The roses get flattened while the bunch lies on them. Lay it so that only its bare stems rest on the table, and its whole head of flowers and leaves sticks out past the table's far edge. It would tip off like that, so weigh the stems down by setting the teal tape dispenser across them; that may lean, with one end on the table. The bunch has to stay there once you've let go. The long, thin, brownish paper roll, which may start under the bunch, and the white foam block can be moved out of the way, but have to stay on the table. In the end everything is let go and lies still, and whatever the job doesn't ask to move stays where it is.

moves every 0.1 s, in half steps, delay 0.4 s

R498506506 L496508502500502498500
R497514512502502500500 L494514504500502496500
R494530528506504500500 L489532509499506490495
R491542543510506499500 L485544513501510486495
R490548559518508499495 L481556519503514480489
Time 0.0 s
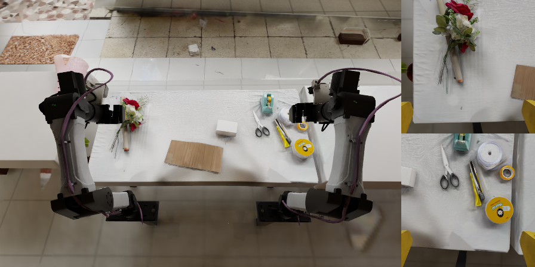C562 R590663355498589545600502501094 L413661355502588547600497500094

R490544569524510497495 L483558525505520478491
R492530567526512496500 L488550527507520480495
R492526573528512496500 L488554529507522478490
R493530577530514496500 L488556529509524475491
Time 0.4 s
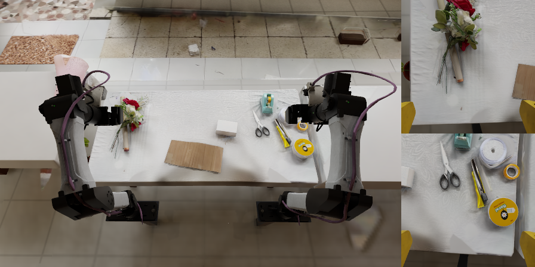C562 R589670358497590544600502501093 L410667356506589545600493501089

R493538577528512496500 L484562529508524473495
R493544581526514496493 L484566529508524473490
R493544587528514498493 L486566529510524473491
R493546587526514498500 L486562529510524473495
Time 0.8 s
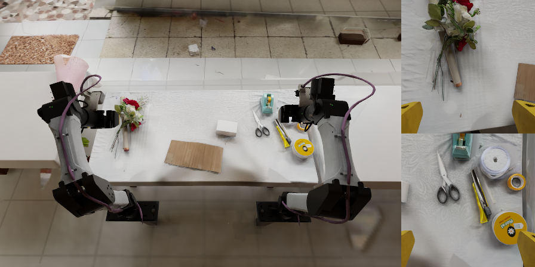C562 R587681367501587550600501497090 L405677359518588544598482495073

R491546585528514498500 L486562527510524471491
R491542587528514498500 L486562527510522471491
R491542583528514498500 L487562523508522469495
R491542585528514498493 L487562521508522469490
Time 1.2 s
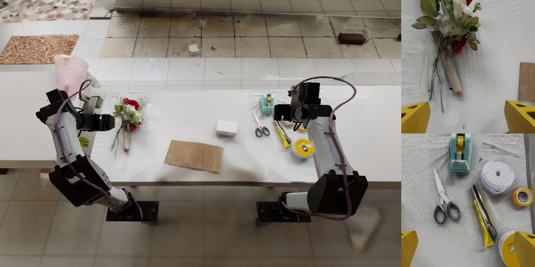C562 R585690375504583555600500493084 L400688362530586542595472488064

R491544583528514496493 L485560521510522469490
R491542583528514496500 L483552525512520471495
R491540581528514498500 L483544525512518471491
R493534577528512498500 L487536521512516473491
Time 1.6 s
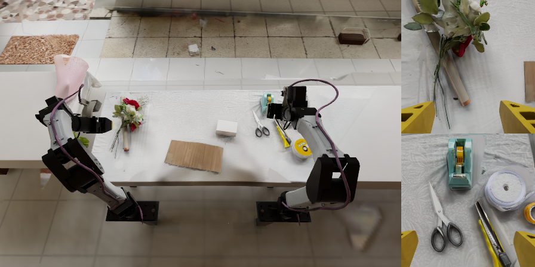C562 R583701384507579560599500488082 L395700366544581539590461481053

R492528569526512498500 L493530514508514473495
R495516552522510499500 L502514506507510476500
R495510544520508499495 L506508506505508478495
R496508538518508499495 L508504502505508478495
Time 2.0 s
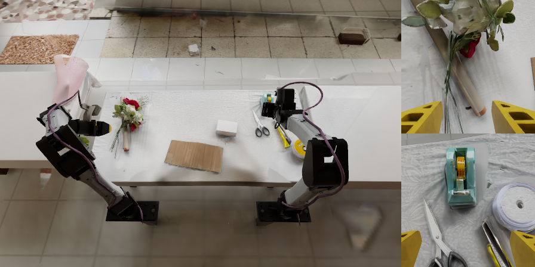C562 R581711394512575565599499484077 L390712370555575536583452473040

R496512534516508499500 L506506502503506478500
R494512528512506499500 L506506500501504478500
R495510524512506499500 L508504498501502480500
R495504520510504499500 L512496497501502482500
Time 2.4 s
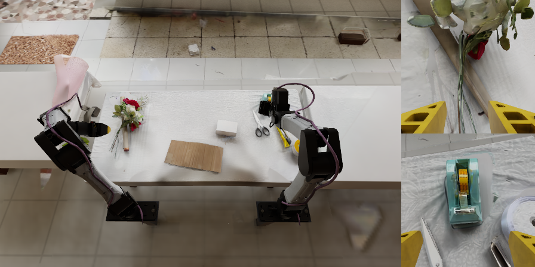C562 R581716401514570570598500480074 L388718372561571535579448467034

R495504520510504499500 L510496497501502482500
R495506520508504500500 L508498498499502480500
R495508522508504500500 L508502498499502480500
R495506520508504500500 L510500493497500480500
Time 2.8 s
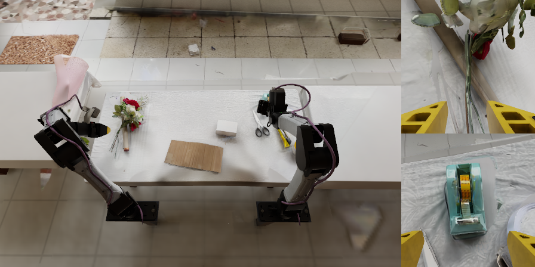C562 R580719404516567572598500478073 L386721373564569534576446464033

R495496518510504501500 L514494493497500482500
R495488516510504501500 L514488493499498482500
R497488514508502502500 L514486495499498484500
R497490512508502500500 L514488493499498484500
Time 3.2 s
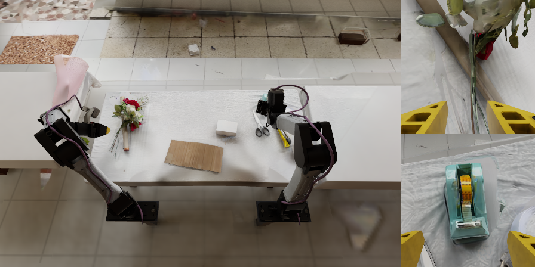C562 R580722405517567572597500478073 L385723373566567532574445462033

R497490512506502500500 L514488493497498484500
R497492510506502500500 L512490493497498486500
R498496508 L510494495497498488500
R500496506 L508496498500498492500
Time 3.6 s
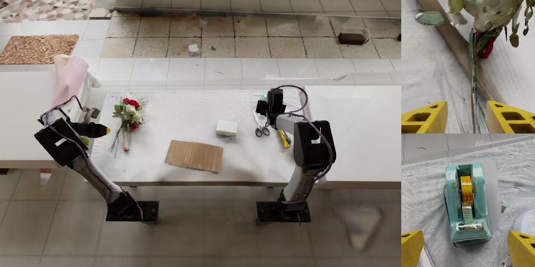C562 R580722406517566573597500477073 L386722373567566532574444462033

R500496504 L504498498
R500496504
R500496504
hold
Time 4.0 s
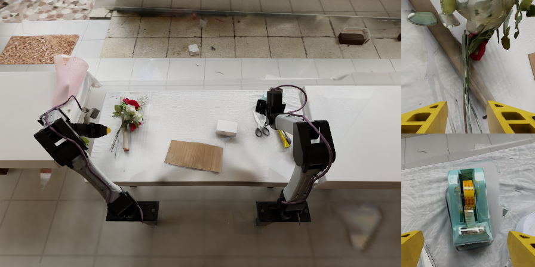C562 R579721407518564574597501476073 L387721373571563533571440463033

hold
hold
hold
R502512506 L508508504
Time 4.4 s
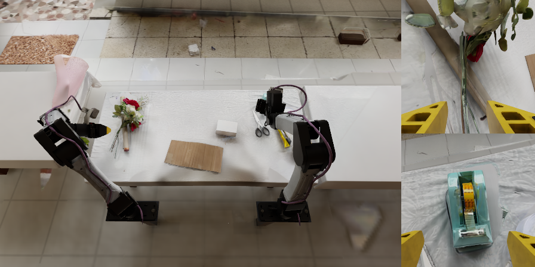C562 R579721407518564575597501476073 L387721373571562533570439463033

R503522512 L514514507500500504500
R507536524498502500500 L527524516502500506500
R510540529 L529526522504500508500
R512536531502504500500 L532520530507500510500
R512528525 L524510533509500511500
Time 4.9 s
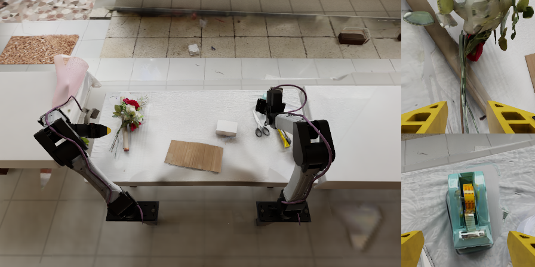C562 R579722408518564575597501476073 L388722372572561533570438464033

R511520521 L514502531511498511500
R513512519 L508494530511498509500
R513508517 L506490528511498509500
R513510515 L508490526510498507500
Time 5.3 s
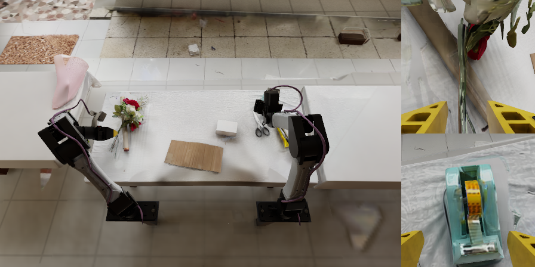C562 R579729412518565573597500476073 L393729373572562530569437465033

R511510511 L507488522508498508500
R511512509 L509488521508498508500
R511512509 L507486524508500508500
R509512509 L507486522508500506500
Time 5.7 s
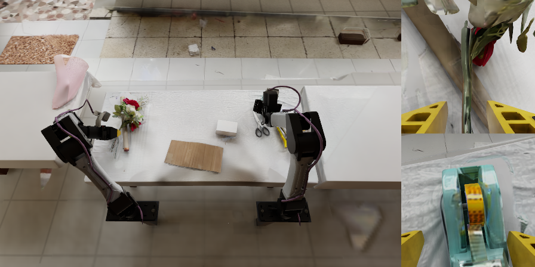C562 R580732414519564574597500475073 L395732375571563531570438465033

R508508506 L503482520508500506500
R506504502 L501482516508500506500
R504502502 L501482514508500506500
R504502502 L501482514508500506500
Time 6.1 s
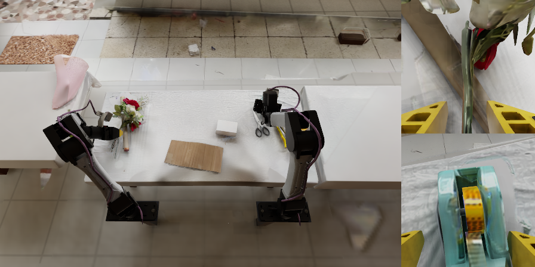C562 R580734416520564574597500474073 L397733376571563532571439465033

R504502502 L501482514506500506500
R504502500 L501482512506500504500
R504502500 L501486510504500504500
L498492504
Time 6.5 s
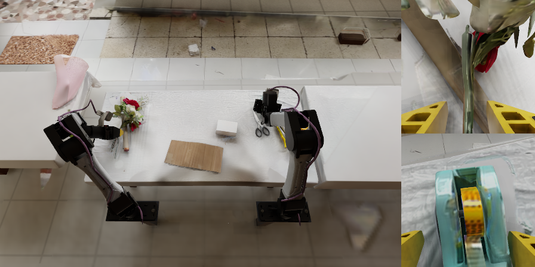C562 R580734416520564574597500474073 L397733376570563532571439464033

R500502500500500500460 L498498502502498500467
R500502498500500500460 L500500500500500500467
R496504498498500500460 L500502500500500500487
R494504498498498502460 L500502498500500500491
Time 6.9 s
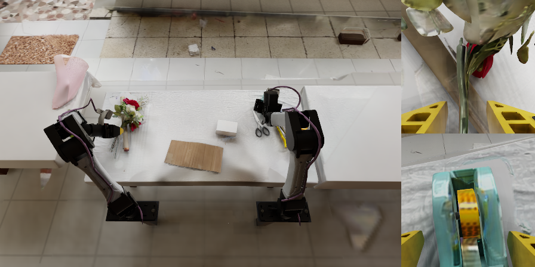C562 R581734416519564575597501474073 L397731378569564534572442463033

R496504498498500502460 L500502498500500500492
R498502498 L500502498500500500492
L500500498500500500492
hold
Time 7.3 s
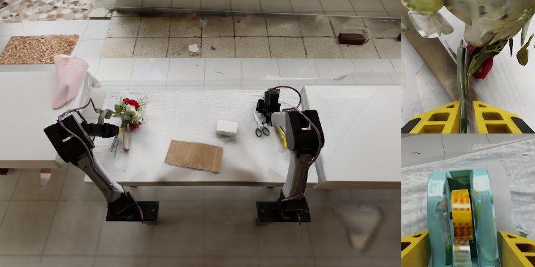C562 R582734416520564575597500474055 L397731378569564534572442463009

hold
hold
hold
hold
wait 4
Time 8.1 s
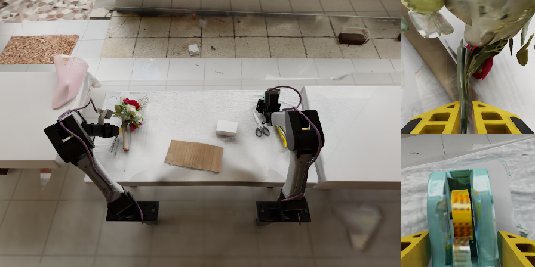C562 R582734416520564575596501474055 L397731378569564534572442463009

hold
R500504498
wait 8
R496492500500496500490 L504494504
R492482500502494500490 L508488508
R482468501502488500490 L517474517
R470456500504482500490 L526462526
R452444501506472502490 L539452542
R434432502508462502490 L547444553498494498493
R438432504510466501490 L535454546500492498493
R428430508516462503490 L537460552500488498493
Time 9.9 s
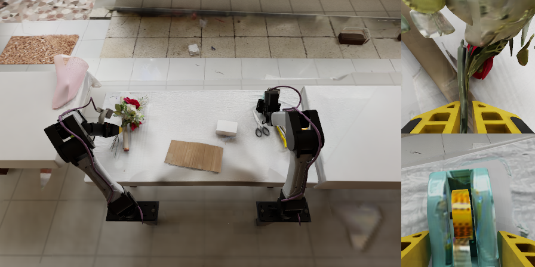C562 R582734416519564574597501474054 L399729378569564534572442462009

R425426513520460503490 L538466562500484500493
R431424514524462503490 L536470562500484500493
R425424517526460504490 L544474569500482500493
R421424517526458504490 L549480575500478502493
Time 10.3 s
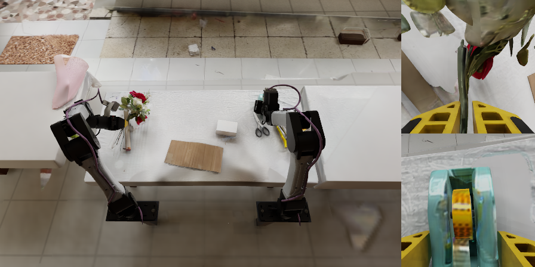C562 R576734415509568573599502486054 L407723384569565532572442462009

R419424519528458506490 L545486577500476504493
R415422521530458506490 L547492581502474504493
R415422521530458506490 L545496581500472504493
R419422525532458506490 L543498584500472506493
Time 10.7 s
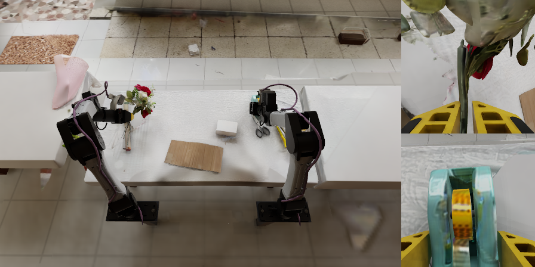C562 R567734414495569572600504503053 L416719392568565535574441468009

R421422527534458506490 L543496588502470506493
R422422531535458508490 L544496594502470506493
R422422533535460508490 L542494598504470506493
R416424535537458508490 L542496602504470506493
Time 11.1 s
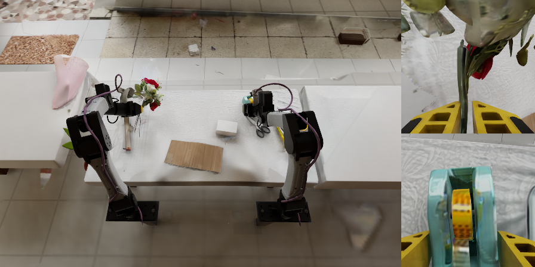C562 R557734413480569570597507521053 L426718401564566539576441475008

R414424535537458508490 L542506604504468506493
R416426535537458510490 L542516600500468506493
R416424535535458510490 L544518598500468506493
R416426533535458510490 L544512600502468506493
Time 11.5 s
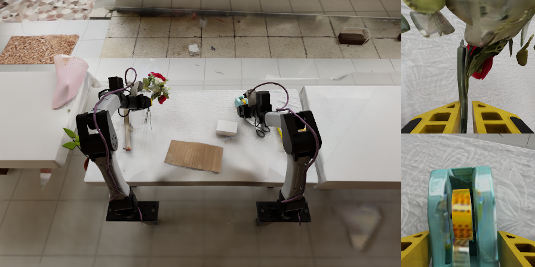C562 R548733412466567566592510537053 L437716410559567544579442482008

R418426529535458510490 L542508600504468506493
R415430523533456510490 L544510600504468506493
R413434519531454510490 L544516600504468506493
R417436517529456510490 L540522590502470504493
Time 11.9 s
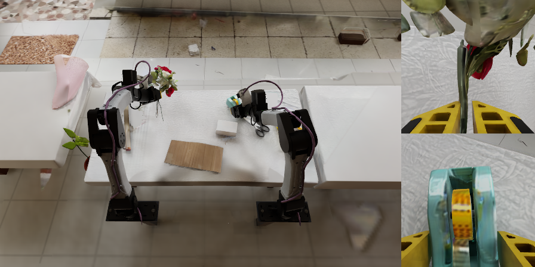C562 R539732413455564562586511551053 L446716419554570547581443491008

R413438513529454510490 L539536584500470504493
R407438512529450512490 L539546582498472504493
R419440511527456510490 L528544570500476504493
R412444507527452512490 L524554563500478504493
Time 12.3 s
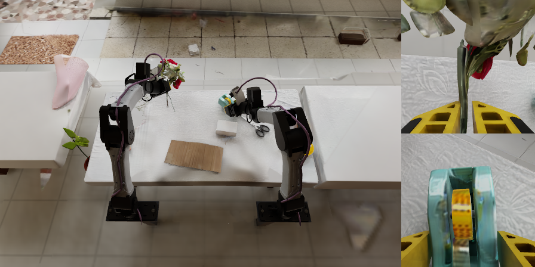C562 R530731415443560556575511565053 L455716430549570552583444498008

R404448504525448513490 L521564557500480504493
R422448505525458513490 L511550551504484504493
R422452499523458513490 L509554544504486504493
R428456494523460513490 L504552534504488504493
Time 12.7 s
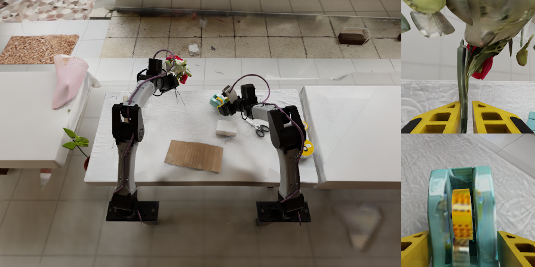C562 R519731416432557546562511578053 L464719439544571554583444505008

R426456504523462513490 L502544540508488504493
R440454502523468513490 L500536536508490504493
R446456497519472513490 L500530536510492503493
R452460495519474511490 L500524534512492501493
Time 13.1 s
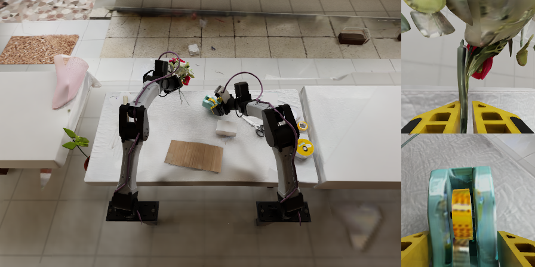C562 R509731416424554535547510587053 L467726443542573554583445509008

R452462499517474511490 L500522534512492501493
R452464497517476511490 L500522534512492501493
R454466495515478511490 L500526532510492503493
R461466492515480511490 L500526530510492503493
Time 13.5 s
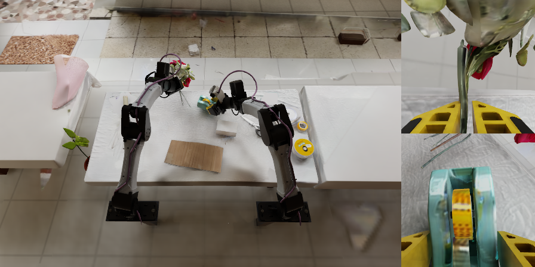C562 R503732416419552528538508592053 L467730443541574553583446511008

R461468492513480511490 L500526530510492503493
R459470490513480511490 L500522530510492501493
R455472491513480511490 L498522532512492501493
R459472490513482509490 L498522532512492501493
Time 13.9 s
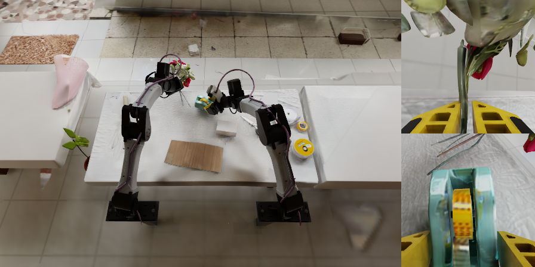C562 R500732417417551524532507594053 L467731444541574553583446511008

R465472490513484509490 L498522530510492501493
R469472490511486509490 L498526528510492501493
R471472490511486509490 L498526528508492502493
R471472490511488509490 L497520524508494502493
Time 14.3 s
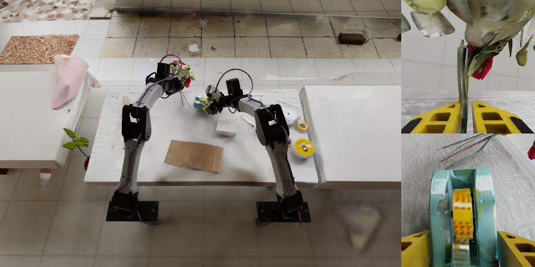C562 R498732417416550523529506595053 L467731444541574554583446511008

R471472490511488509490 L499506520508496502493
R473472492509488509490 L501492516510498501493
R482472497508492508490 L501494512506498502493
R494474508508496508490 L498500506
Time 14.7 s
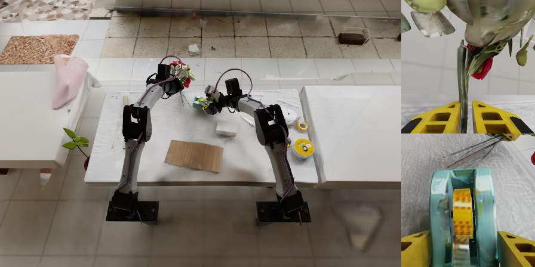C562 R498732417416550522528505596053 L467734445540573555583446512008

R505476518510500505490 L498504500
R507478518508502504490 L498504496
R505484514506502502490 L498502496
R507492510 L498502496
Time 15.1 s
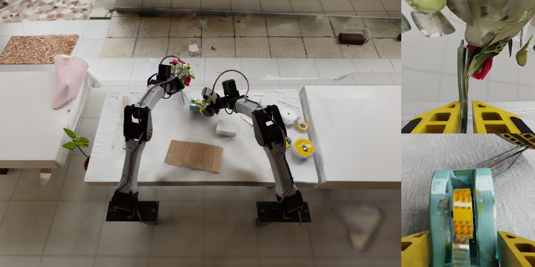C562 R493731413414548517522506597053 L468734448540571558583445510008

R506494508 L498502496
R506496506 L498502496
R506498504 L498502496
R502498502 L498502496
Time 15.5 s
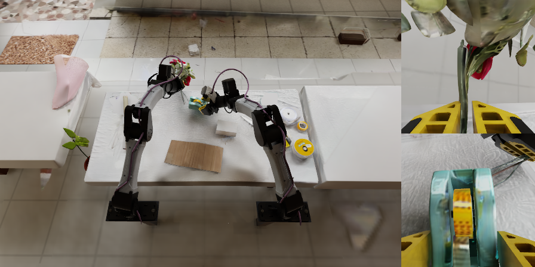C562 R492729415412545517521503598053 L468734448539571559583445510008

L498502496
L498502496
L498502496
L500502496
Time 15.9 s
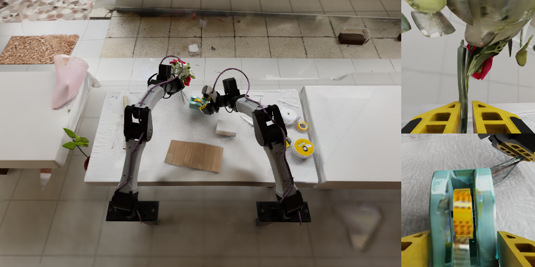C562 R493729415413545518522503598053 L468734448539571559583445510008

L500502496
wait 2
R494498500
R490498503
R476498507
R467500516500498500490
R455510517
R448530507492498498490
R463548492486498495490
R467552490484500493490
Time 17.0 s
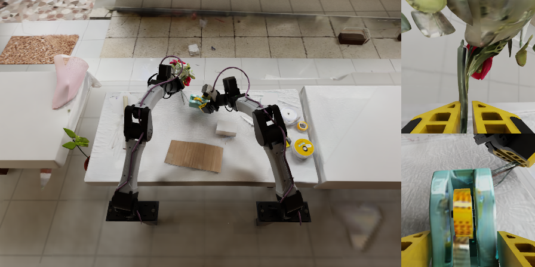C562 R492726417412544519522500598053 L468734448539571558583445511008

R474548496486502493490
R476538501490502495490
R476536501490502495490
R478536499490502495490
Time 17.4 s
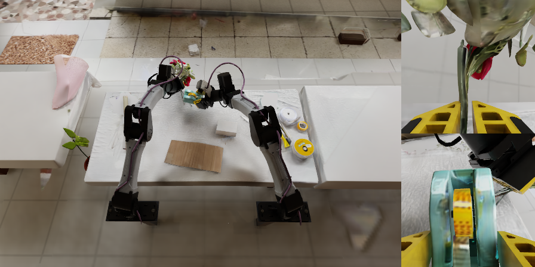C562 R485724420411541519519497598053 L468734448539571558583445511008

R478540497490502495490
R484542493488502495490
R486546493488502495490
R488548493488502495490
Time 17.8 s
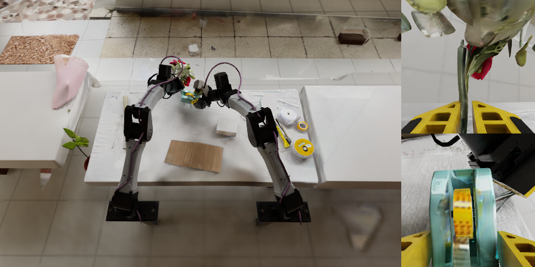C562 R482724422411541518519498598053 L468734447539571558583445511008

R490546495490504495490
R492544492490504495490
R492538492492502494490
R494536492492502494490
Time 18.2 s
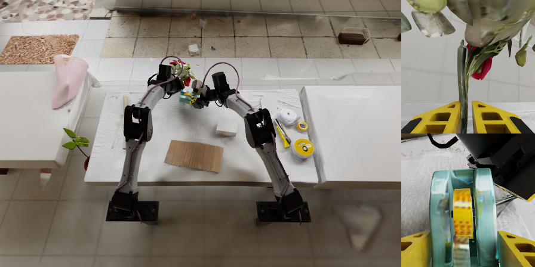C562 R480726422411541517518498598053 L468734447539571558583445511008

R494536492492502496490
R494536492492502496490
R494536492492502496490
R494532492494502496490
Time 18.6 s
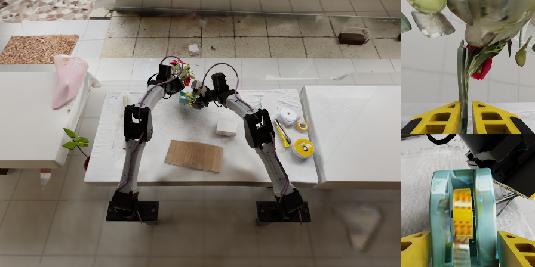C562 R480727422411542518519499598053 L468734447539571558583445511008

R496520496
R498508498
R500508498
R500506498
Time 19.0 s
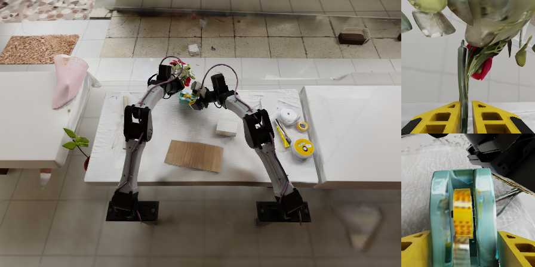C562 R479729422411543517519501598053 L468734447539571558583445511008

R500506498
R500506498
R500506498
R500506498
R500506498
R500506498
R502506498
R502504498
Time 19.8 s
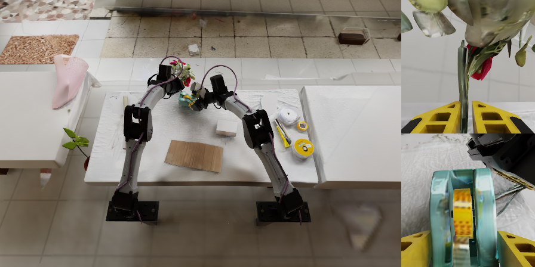C562 R479730422412544517520502598053 L468735447539571558583445511008

R502504498
R502504498
R502504498
hold
R502504498
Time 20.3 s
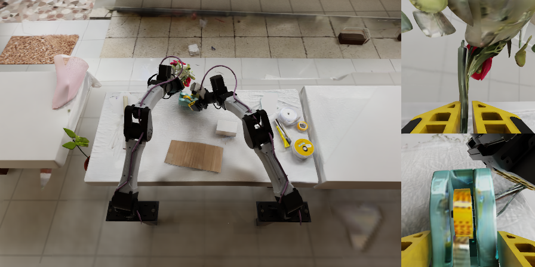C562 R479731422412544517520502598053 L468735447539572558583446511008

hold
hold
R502506498498500498527
R504508498496500498527 L498500502
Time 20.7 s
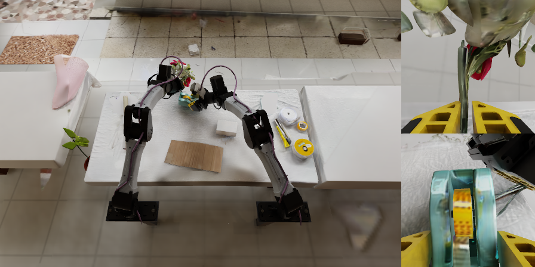C562 R479731422412543517520501598053 L468735447539572558583446511008

R504508498496500498524
R504508498
R506504498 L502500500500500502515
R508502496 L502500500500500502515
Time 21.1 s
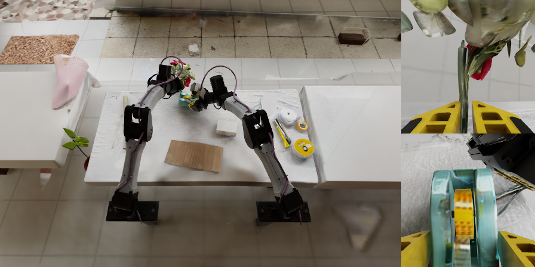C562 R479731422412543517520501598067 L468735447539572558583446511008

R516492495 L500496502502500500512
R522484495 L500488508
R534460496 L500484508
R542432495 L500482506
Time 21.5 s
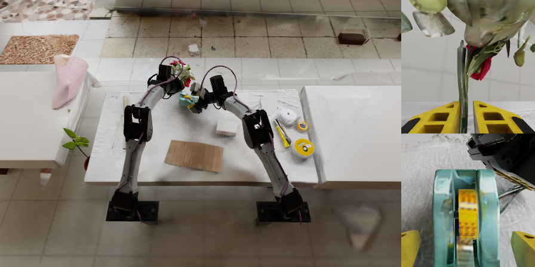C562 R479731422412543517520501598079 L467735447539573557584447511016

R556402497506500502500 L494470502
R568386498508500504500 L490460497
R578382497508498504500 L481438489506500498500
R582386493506498504500 L471422484506498496500
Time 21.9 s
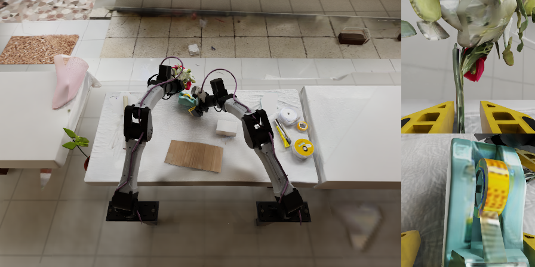C562 R481735418413547515520506598079 L467736446538574556584448512022

R574406490 L463408482508498496500
R559424484 L463408480508498496500
R543440483 L469420482508500496500
R527454484 L483450489506500494500
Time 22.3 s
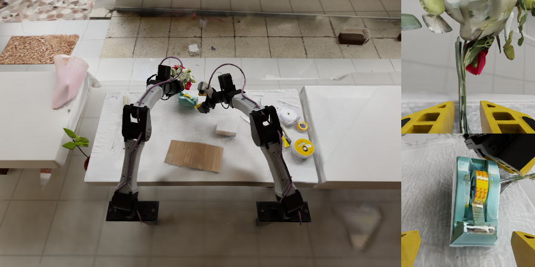C562 R490724418413546517521504598079 L466733443537575555585449512022

R521458489 L489464489504502494500
R519456491 L491474489
R522454493 L489472489
R522450495 L490462493504500496500
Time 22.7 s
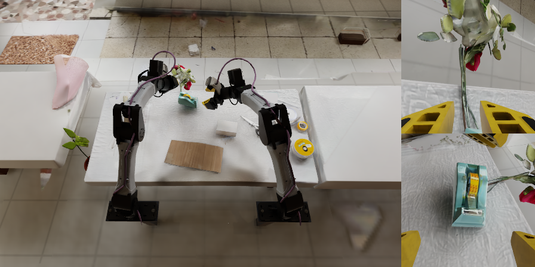C562 R498717418413546517521503598079 L459721440536573557585449512022

R520448497 L490458497506500496500
R518450497 L494462498506500494500
R516454497 L494470496504500494500
R514456497 L492474496504500494500
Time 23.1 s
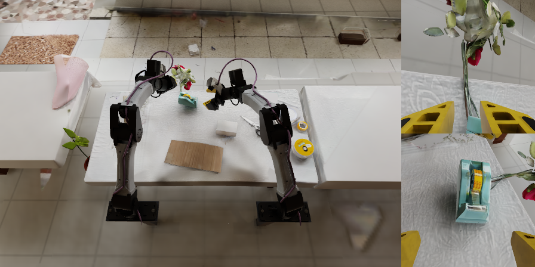C562 R499717417413547516520504598079 L458719437537574556585449512022

R514456497 L492474494
R514456497 L494474498504500496500
R512460497 L496474502506500496500
R508474498 L500476504506500496500
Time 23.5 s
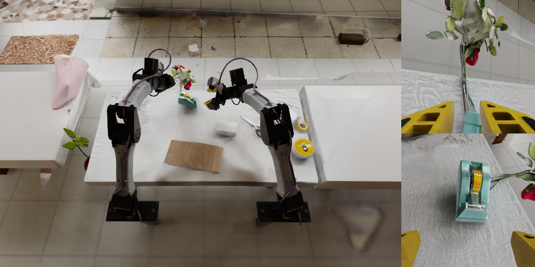C562 R500717417413547516520504598079 L456716436537574556585448512022

R502494498 L500478506506500494500
R498510496 L500480506506500494500
R498514498 L500480506506500494500
R498512500 L500480506506498496500
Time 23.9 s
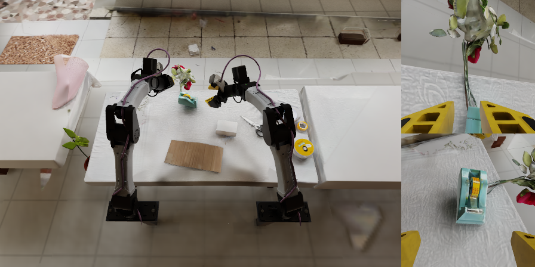C562 R502710417412544517520502598079 L455715435537574556585449512022

R498512500 L500484506504498496500
R498510500 L500490506
R498510500 L500496504
R500510500 L500500504
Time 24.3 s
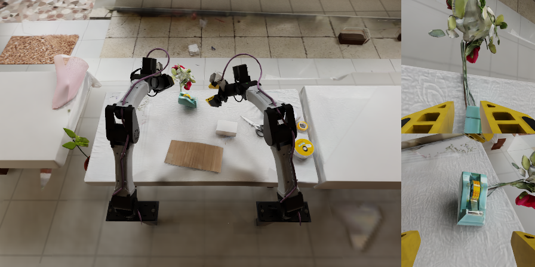C562 R502709416412544517520502598079 L455714435538574556585448511022

R500510500
R500510502
R500508502
R500508502
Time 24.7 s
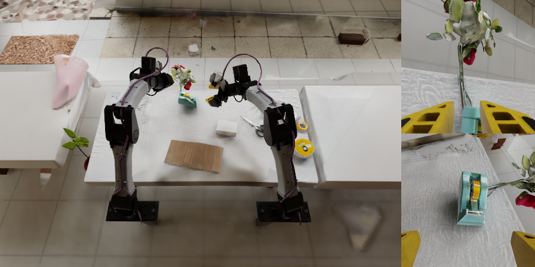C562 R502709416412545517520502598079 L455712435539572557584446511022

R500508502
R500508502
R500508502
R500506502
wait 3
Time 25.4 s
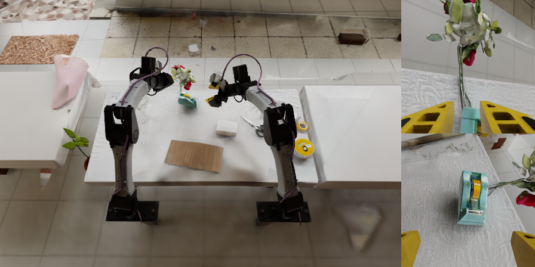C562 R502710416412545516520503598079 L455712436539572558583446511022

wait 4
R504498500500502498500
R510500497500502496500
R521504491495506488500
R535510486493508482500
R553514477488512473493
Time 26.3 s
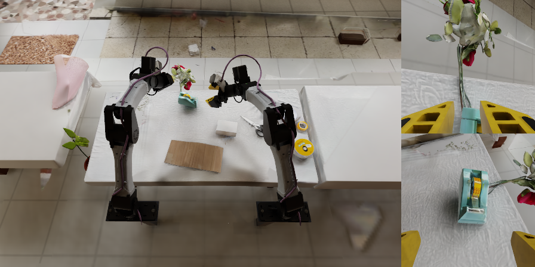C562 R502711416412545516520503598079 L455712436539572558583446511022

R568506472486516467493
R580494469486518461491
R586486467487520457494
R588490463485520455492
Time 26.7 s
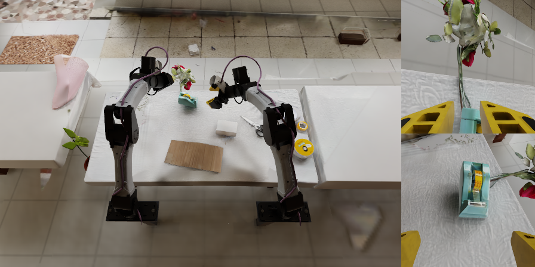C562 R504716415415551515521506597077 L455712436539572558583446511022

R592500456483520453495
R593508454481520451492
R595510452479520451494
R595506452481520451492
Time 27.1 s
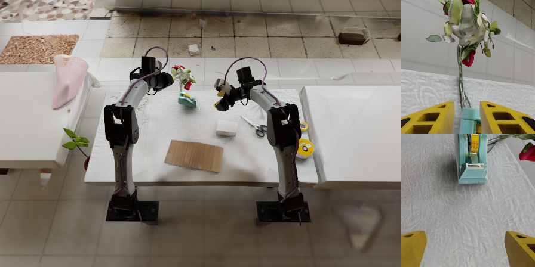C562 R515718411427567518531509595066 L455712436539572558583446511022

R597504450481520451495
R599502450481520451493
R599500450481520451495
R599500450479520451492
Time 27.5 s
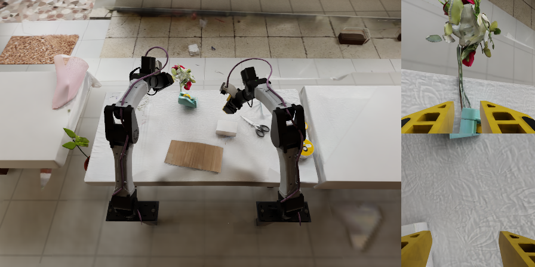C562 R525722407443581516540510591057 L455712436539572558583446511022

R595498448479520453494
R576490457484516463500
R568486462488516467495
R562484464488514471495
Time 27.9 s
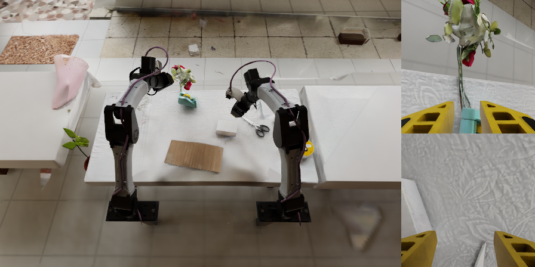C562 R539726401466593511550508586047 L455712436539572558583446511022

R558484466490514473500
R550482469491512479500
R544482471493510480500
R540480472493508482500
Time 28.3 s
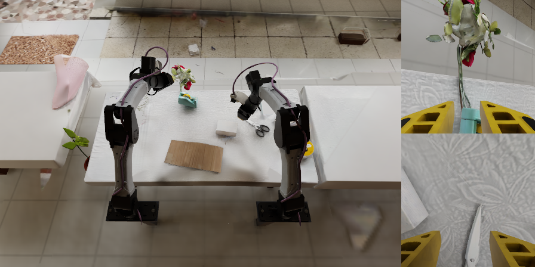C562 R546728398480598507556506583041 L455712436539572558583446511022

R536480472493508482500
R536480472493508482500
R532480474493508486500
R532480474493508486500
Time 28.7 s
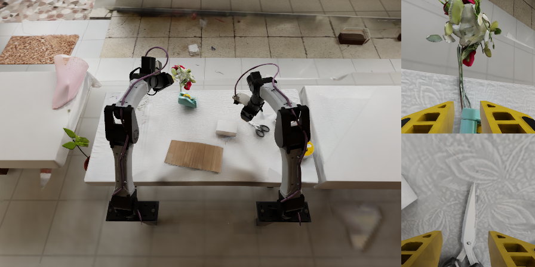C562 R551729396489599504560503580040 L455712436539572558583446511022

R532482474493508486500
R529482476495506488500
R523482479495506490500
R519480479496504492500
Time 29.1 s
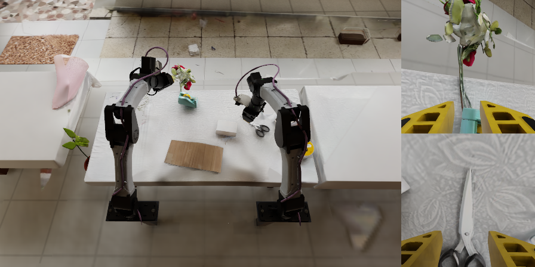C562 R554730395494600502561502579040 L455712436539572558583446511022

R517480481496504494500
R517478481498504494500
R517478483498504494500
R513480485498502494500
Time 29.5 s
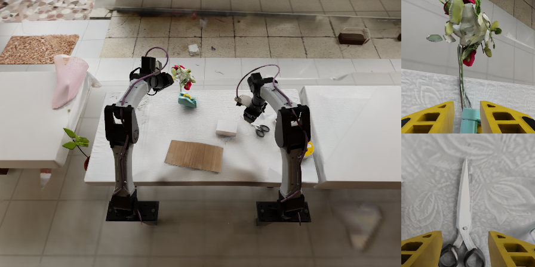C562 R556730394497600501563501578040 L455712436539572558583446511022

R509480491
R504488496
R502494498
hold
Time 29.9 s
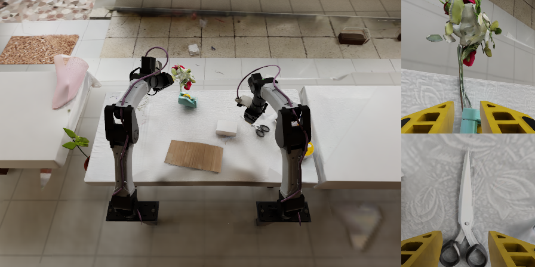C562 R557729393498600500563501577040 L455712436539572558583446511022

hold
hold
R498510504
R498518504502502502500
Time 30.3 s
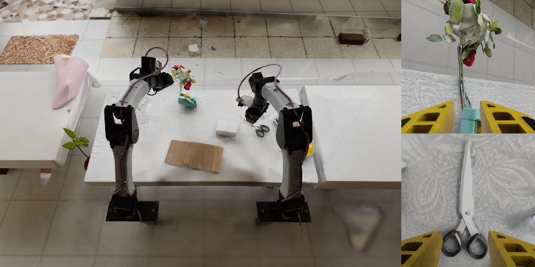C562 R558728392500600499564501577040 L455712436539572558583446511022

R496534504
R494542506
R495542510
R493538512504502500500
R493540510
R494542506
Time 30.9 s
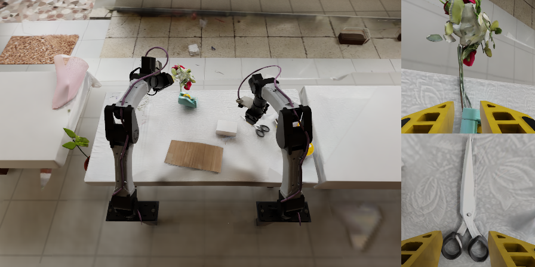C562 R558730391500600499564501577040 L455712436539572558583446511022

R494546504
R494550502
R494546502
R494546502
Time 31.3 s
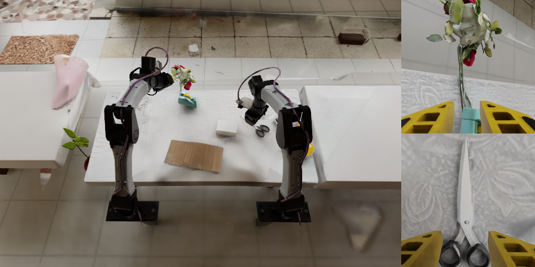C562 R558732392500600501565499576040 L455712436539572558583446511022

R496546500
R496546498494500500500
R496546496492500500500
R496544496492500500500
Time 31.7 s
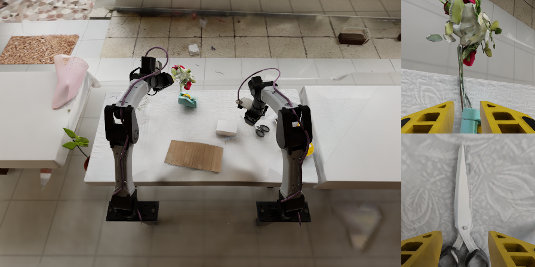C562 R558733393499600502565499576040 L455712436539572558583446511022

R496542496494500498500
R496540496494500498472
R496534496494500498472
R498522496496500500485
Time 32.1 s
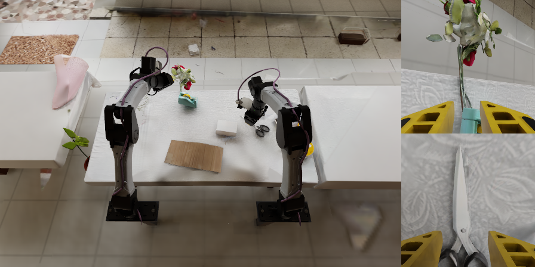C562 R558734393499600503565498576040 L455712436539572558583446511022

R500510498
R500510498
R500510498
R500508496
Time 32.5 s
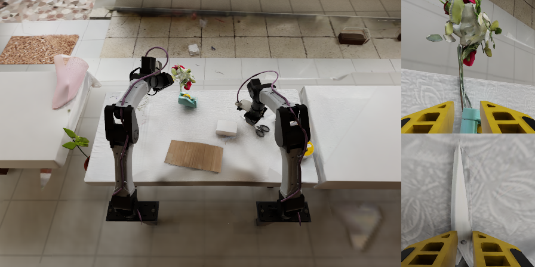C562 R558738393500600500566500575012 L455712436539572558583446511022

R500508496
R500508496
R500508496
R500508496
R500508496
R500508496
R500508496
R500508496
R500508496
R500508496498498498516
R500508496498498500516
R500508496498500500509
R495508490
R495508490
R495508490
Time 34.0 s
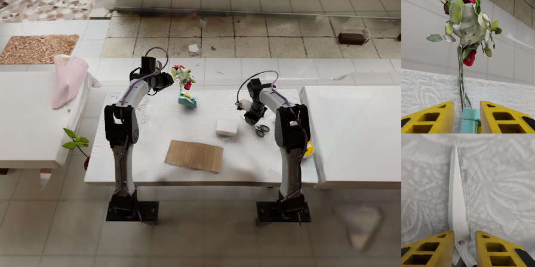C562 R558738393501600502566498575022 L455712436539572558583446511022

R495508490
R495508490
R495510490
R495510490
R495510490494498502490
R495510490494498502490
R495510490496498500494
R500510494
R500510494
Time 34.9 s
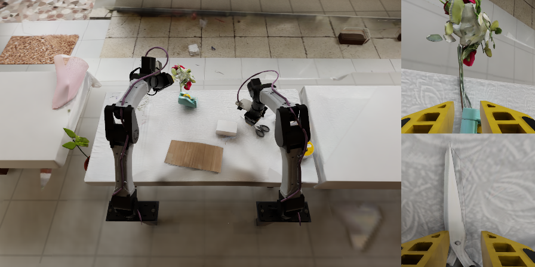C562 R558738393500600502566498575023 L455712436539572558583446511022

R500510494
R500510494
R498510494
R500510494
R500508494
R500510494
R500510494
R500510494
R500510494
R500510494
R500508494
R500504494496498500507
R500500494496498500507
R500488492498498500540
R499476490496498500540
R509470477496498500540
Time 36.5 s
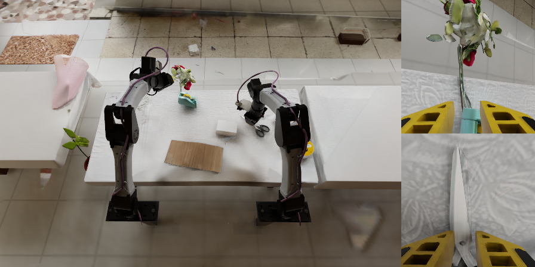C562 R558738393500600501566499575019 L455712436539572558583446511022

R518460473498498502529
R536460460500498502518
R547454453504498502505
R538454470506498504500
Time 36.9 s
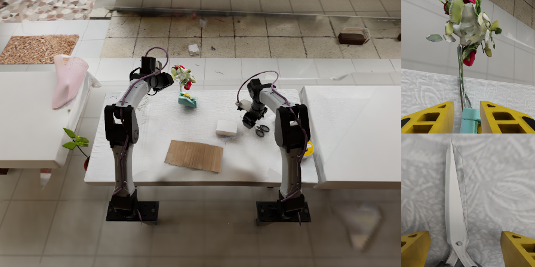C562 R559738392501600500566499575071 L455712436539572558583446511022

R535458480510498503500
R529460488512496503500
R527458484512496503500
R525466488510496503500
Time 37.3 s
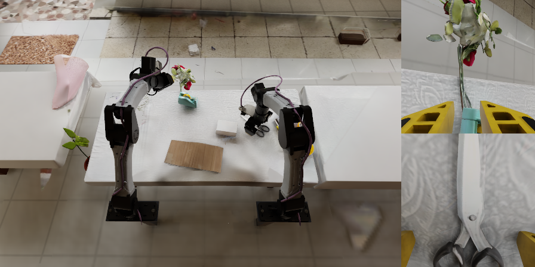C562 R564739385502600495567502575089 L455712436539572558583446511022

R520472497512496503500
R514476501512496503500
R510476501510496503500
R508482502508498504500
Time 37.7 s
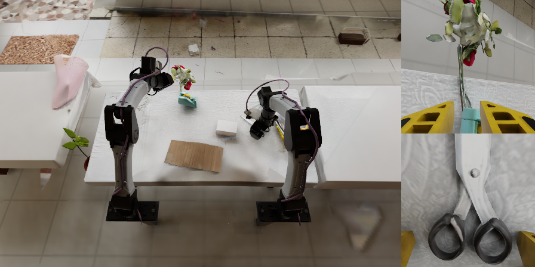C562 R569739380502600495567503574089 L455712436539572558583446511022

R506488502506498502500
R504492502
R504494502
R504496502
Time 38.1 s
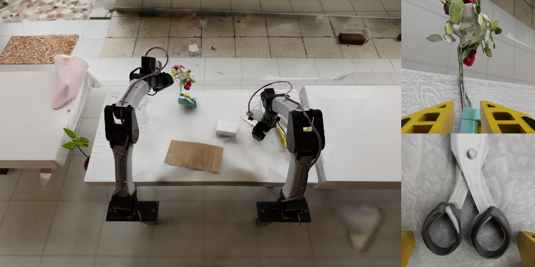C562 R571739379501600497566501575089 L455712436539572558583446511022

R504498500
R504498500
R504498500
R504498500
R504498500
R504498500502498502472
R504498500502498502472
R504498500502498502484
R504498500502500502494
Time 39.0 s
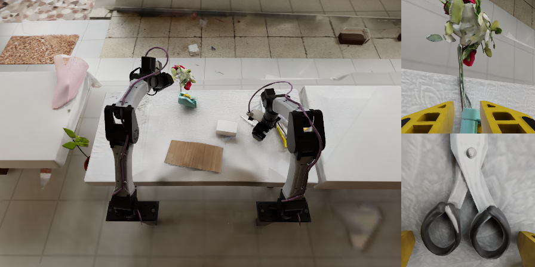C562 R571739379501600498566501575089 L455712436539572558583446511022

R504498500502500502494
R504498500502500502494
R504498500502500502504
R504498500
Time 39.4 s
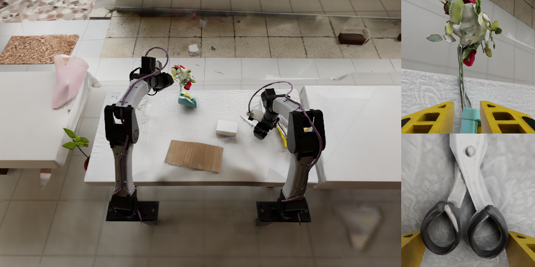C562 R571739379501600498566501575067 L455712436539572558583446511022

R504498500
R504498500
R504498500
R504498500
R504498500
R504498500
R504498500
R504498500
R504496500
R504494500
R504490498502504500500
R504484498502508500500
R504484496502520500500
R502484494502532502500
R500484494502542502500
R498484494502550502500
R494484494504554502500
R494484494504556502500
R494486494504554502500
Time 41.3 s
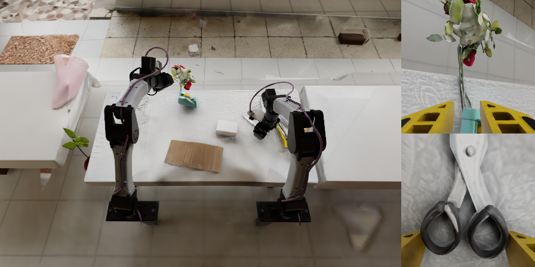C562 R571739379500600499572501570067 L455712436539572558583446511022

R492486496504550502500
R492490498504540502500
R492492500504532500500
R492494502504520500500
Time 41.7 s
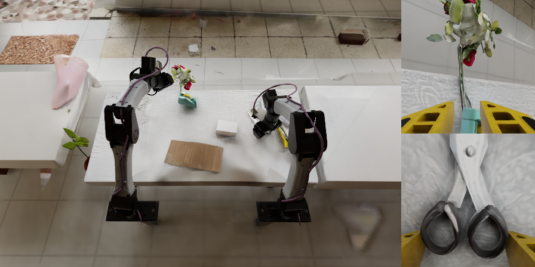C562 R572739377500600498587501550067 L455712436539572558583446511022

R492496504504512500500
R492496504504506502500
R490496505504504502500
R490496505504502502517
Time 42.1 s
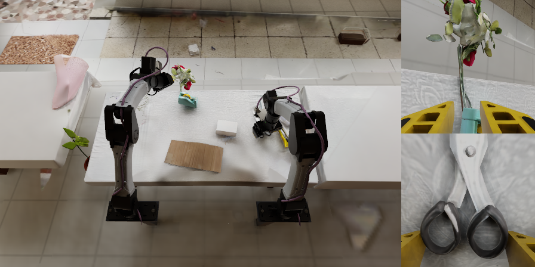C562 R573739376500600498595501532067 L455712436539572558583446511022

R492496504504502500517
R492496504504502500512
R492496500
R492496500
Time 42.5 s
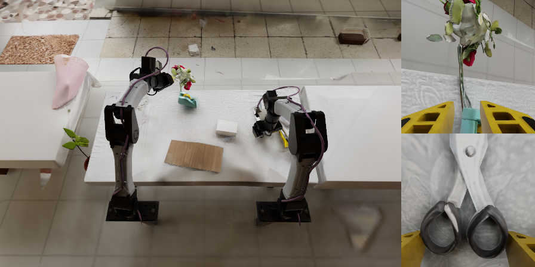C562 R573739376500600498595501530070 L455712436539572558583446511022

R492496500
R492496500
R492496500
R492490500
R490484501
R492466500
R492448500
R490418503
R490390507
R491370513510498501500
R491362509510498501500
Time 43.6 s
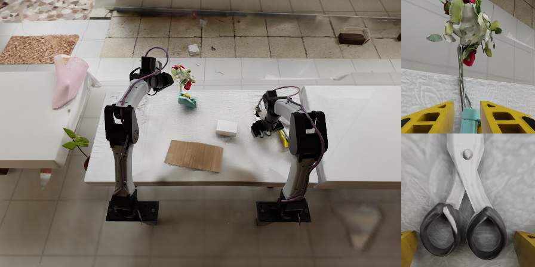C562 R573739376500600498596500529083 L455712436539572558583446511022

R492380500508498502500
R492402494
R493428490
R494442492
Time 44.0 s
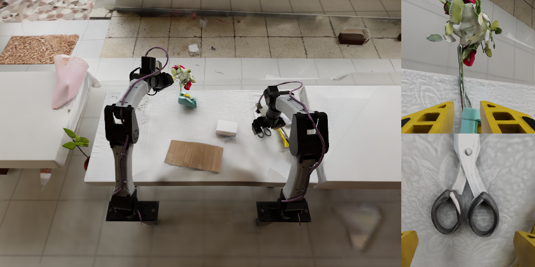C562 R572729377500600498596500528083 L455712436539572558583446511022

R492446498508498502500
R492446504510498501500
R492446506510498501500
R492452506510498501500
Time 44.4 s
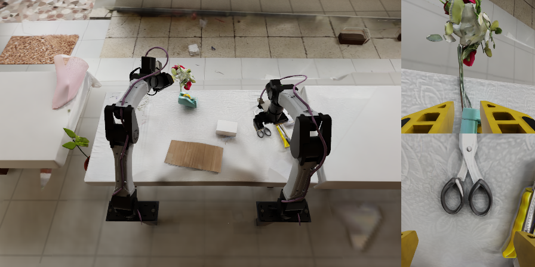C562 R573723377500600496596501528083 L455712436539572558583446511022

R494468504508500502500
R498490498
R500504498
R500506498
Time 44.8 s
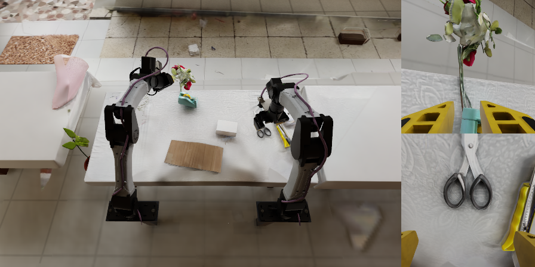C562 R572719377500600498596500529083 L455712436539572558583446511022

R500508500
R500506500
R500506500
R500506500
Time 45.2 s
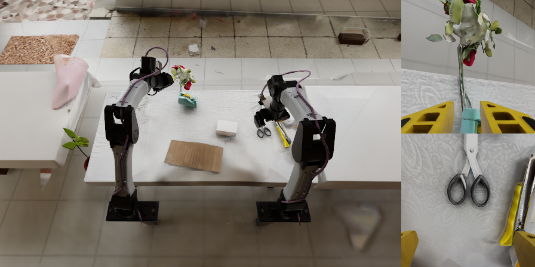C562 R572715377500600501596500529083 L455712436539572558583446511022

R498506500
R500506500
R500506500
R500506500
R500506500
R500506500
R500506500
R500504500
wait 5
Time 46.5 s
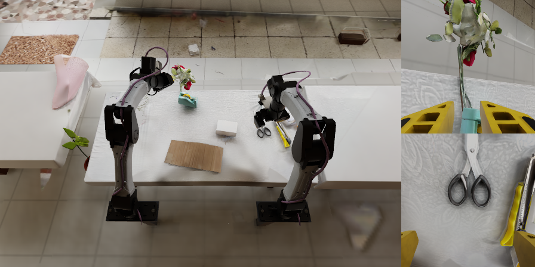C562 R572716377500600501596500529083 L455712436539572558583446511022

hold
hold
hold
hold
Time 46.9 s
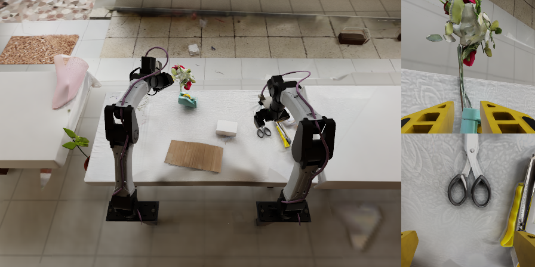C562 R572716377500600501596500529083 L455712436539572558583446511022

hold
hold
hold
hold
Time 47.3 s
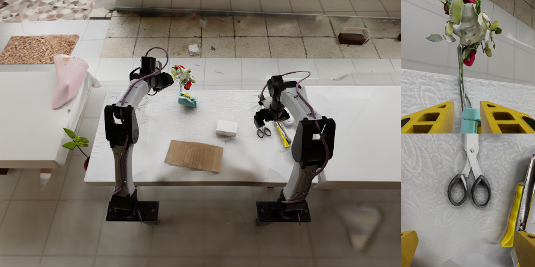C562 R572716377500600501596500529083 L455712436539572558583446511022

done
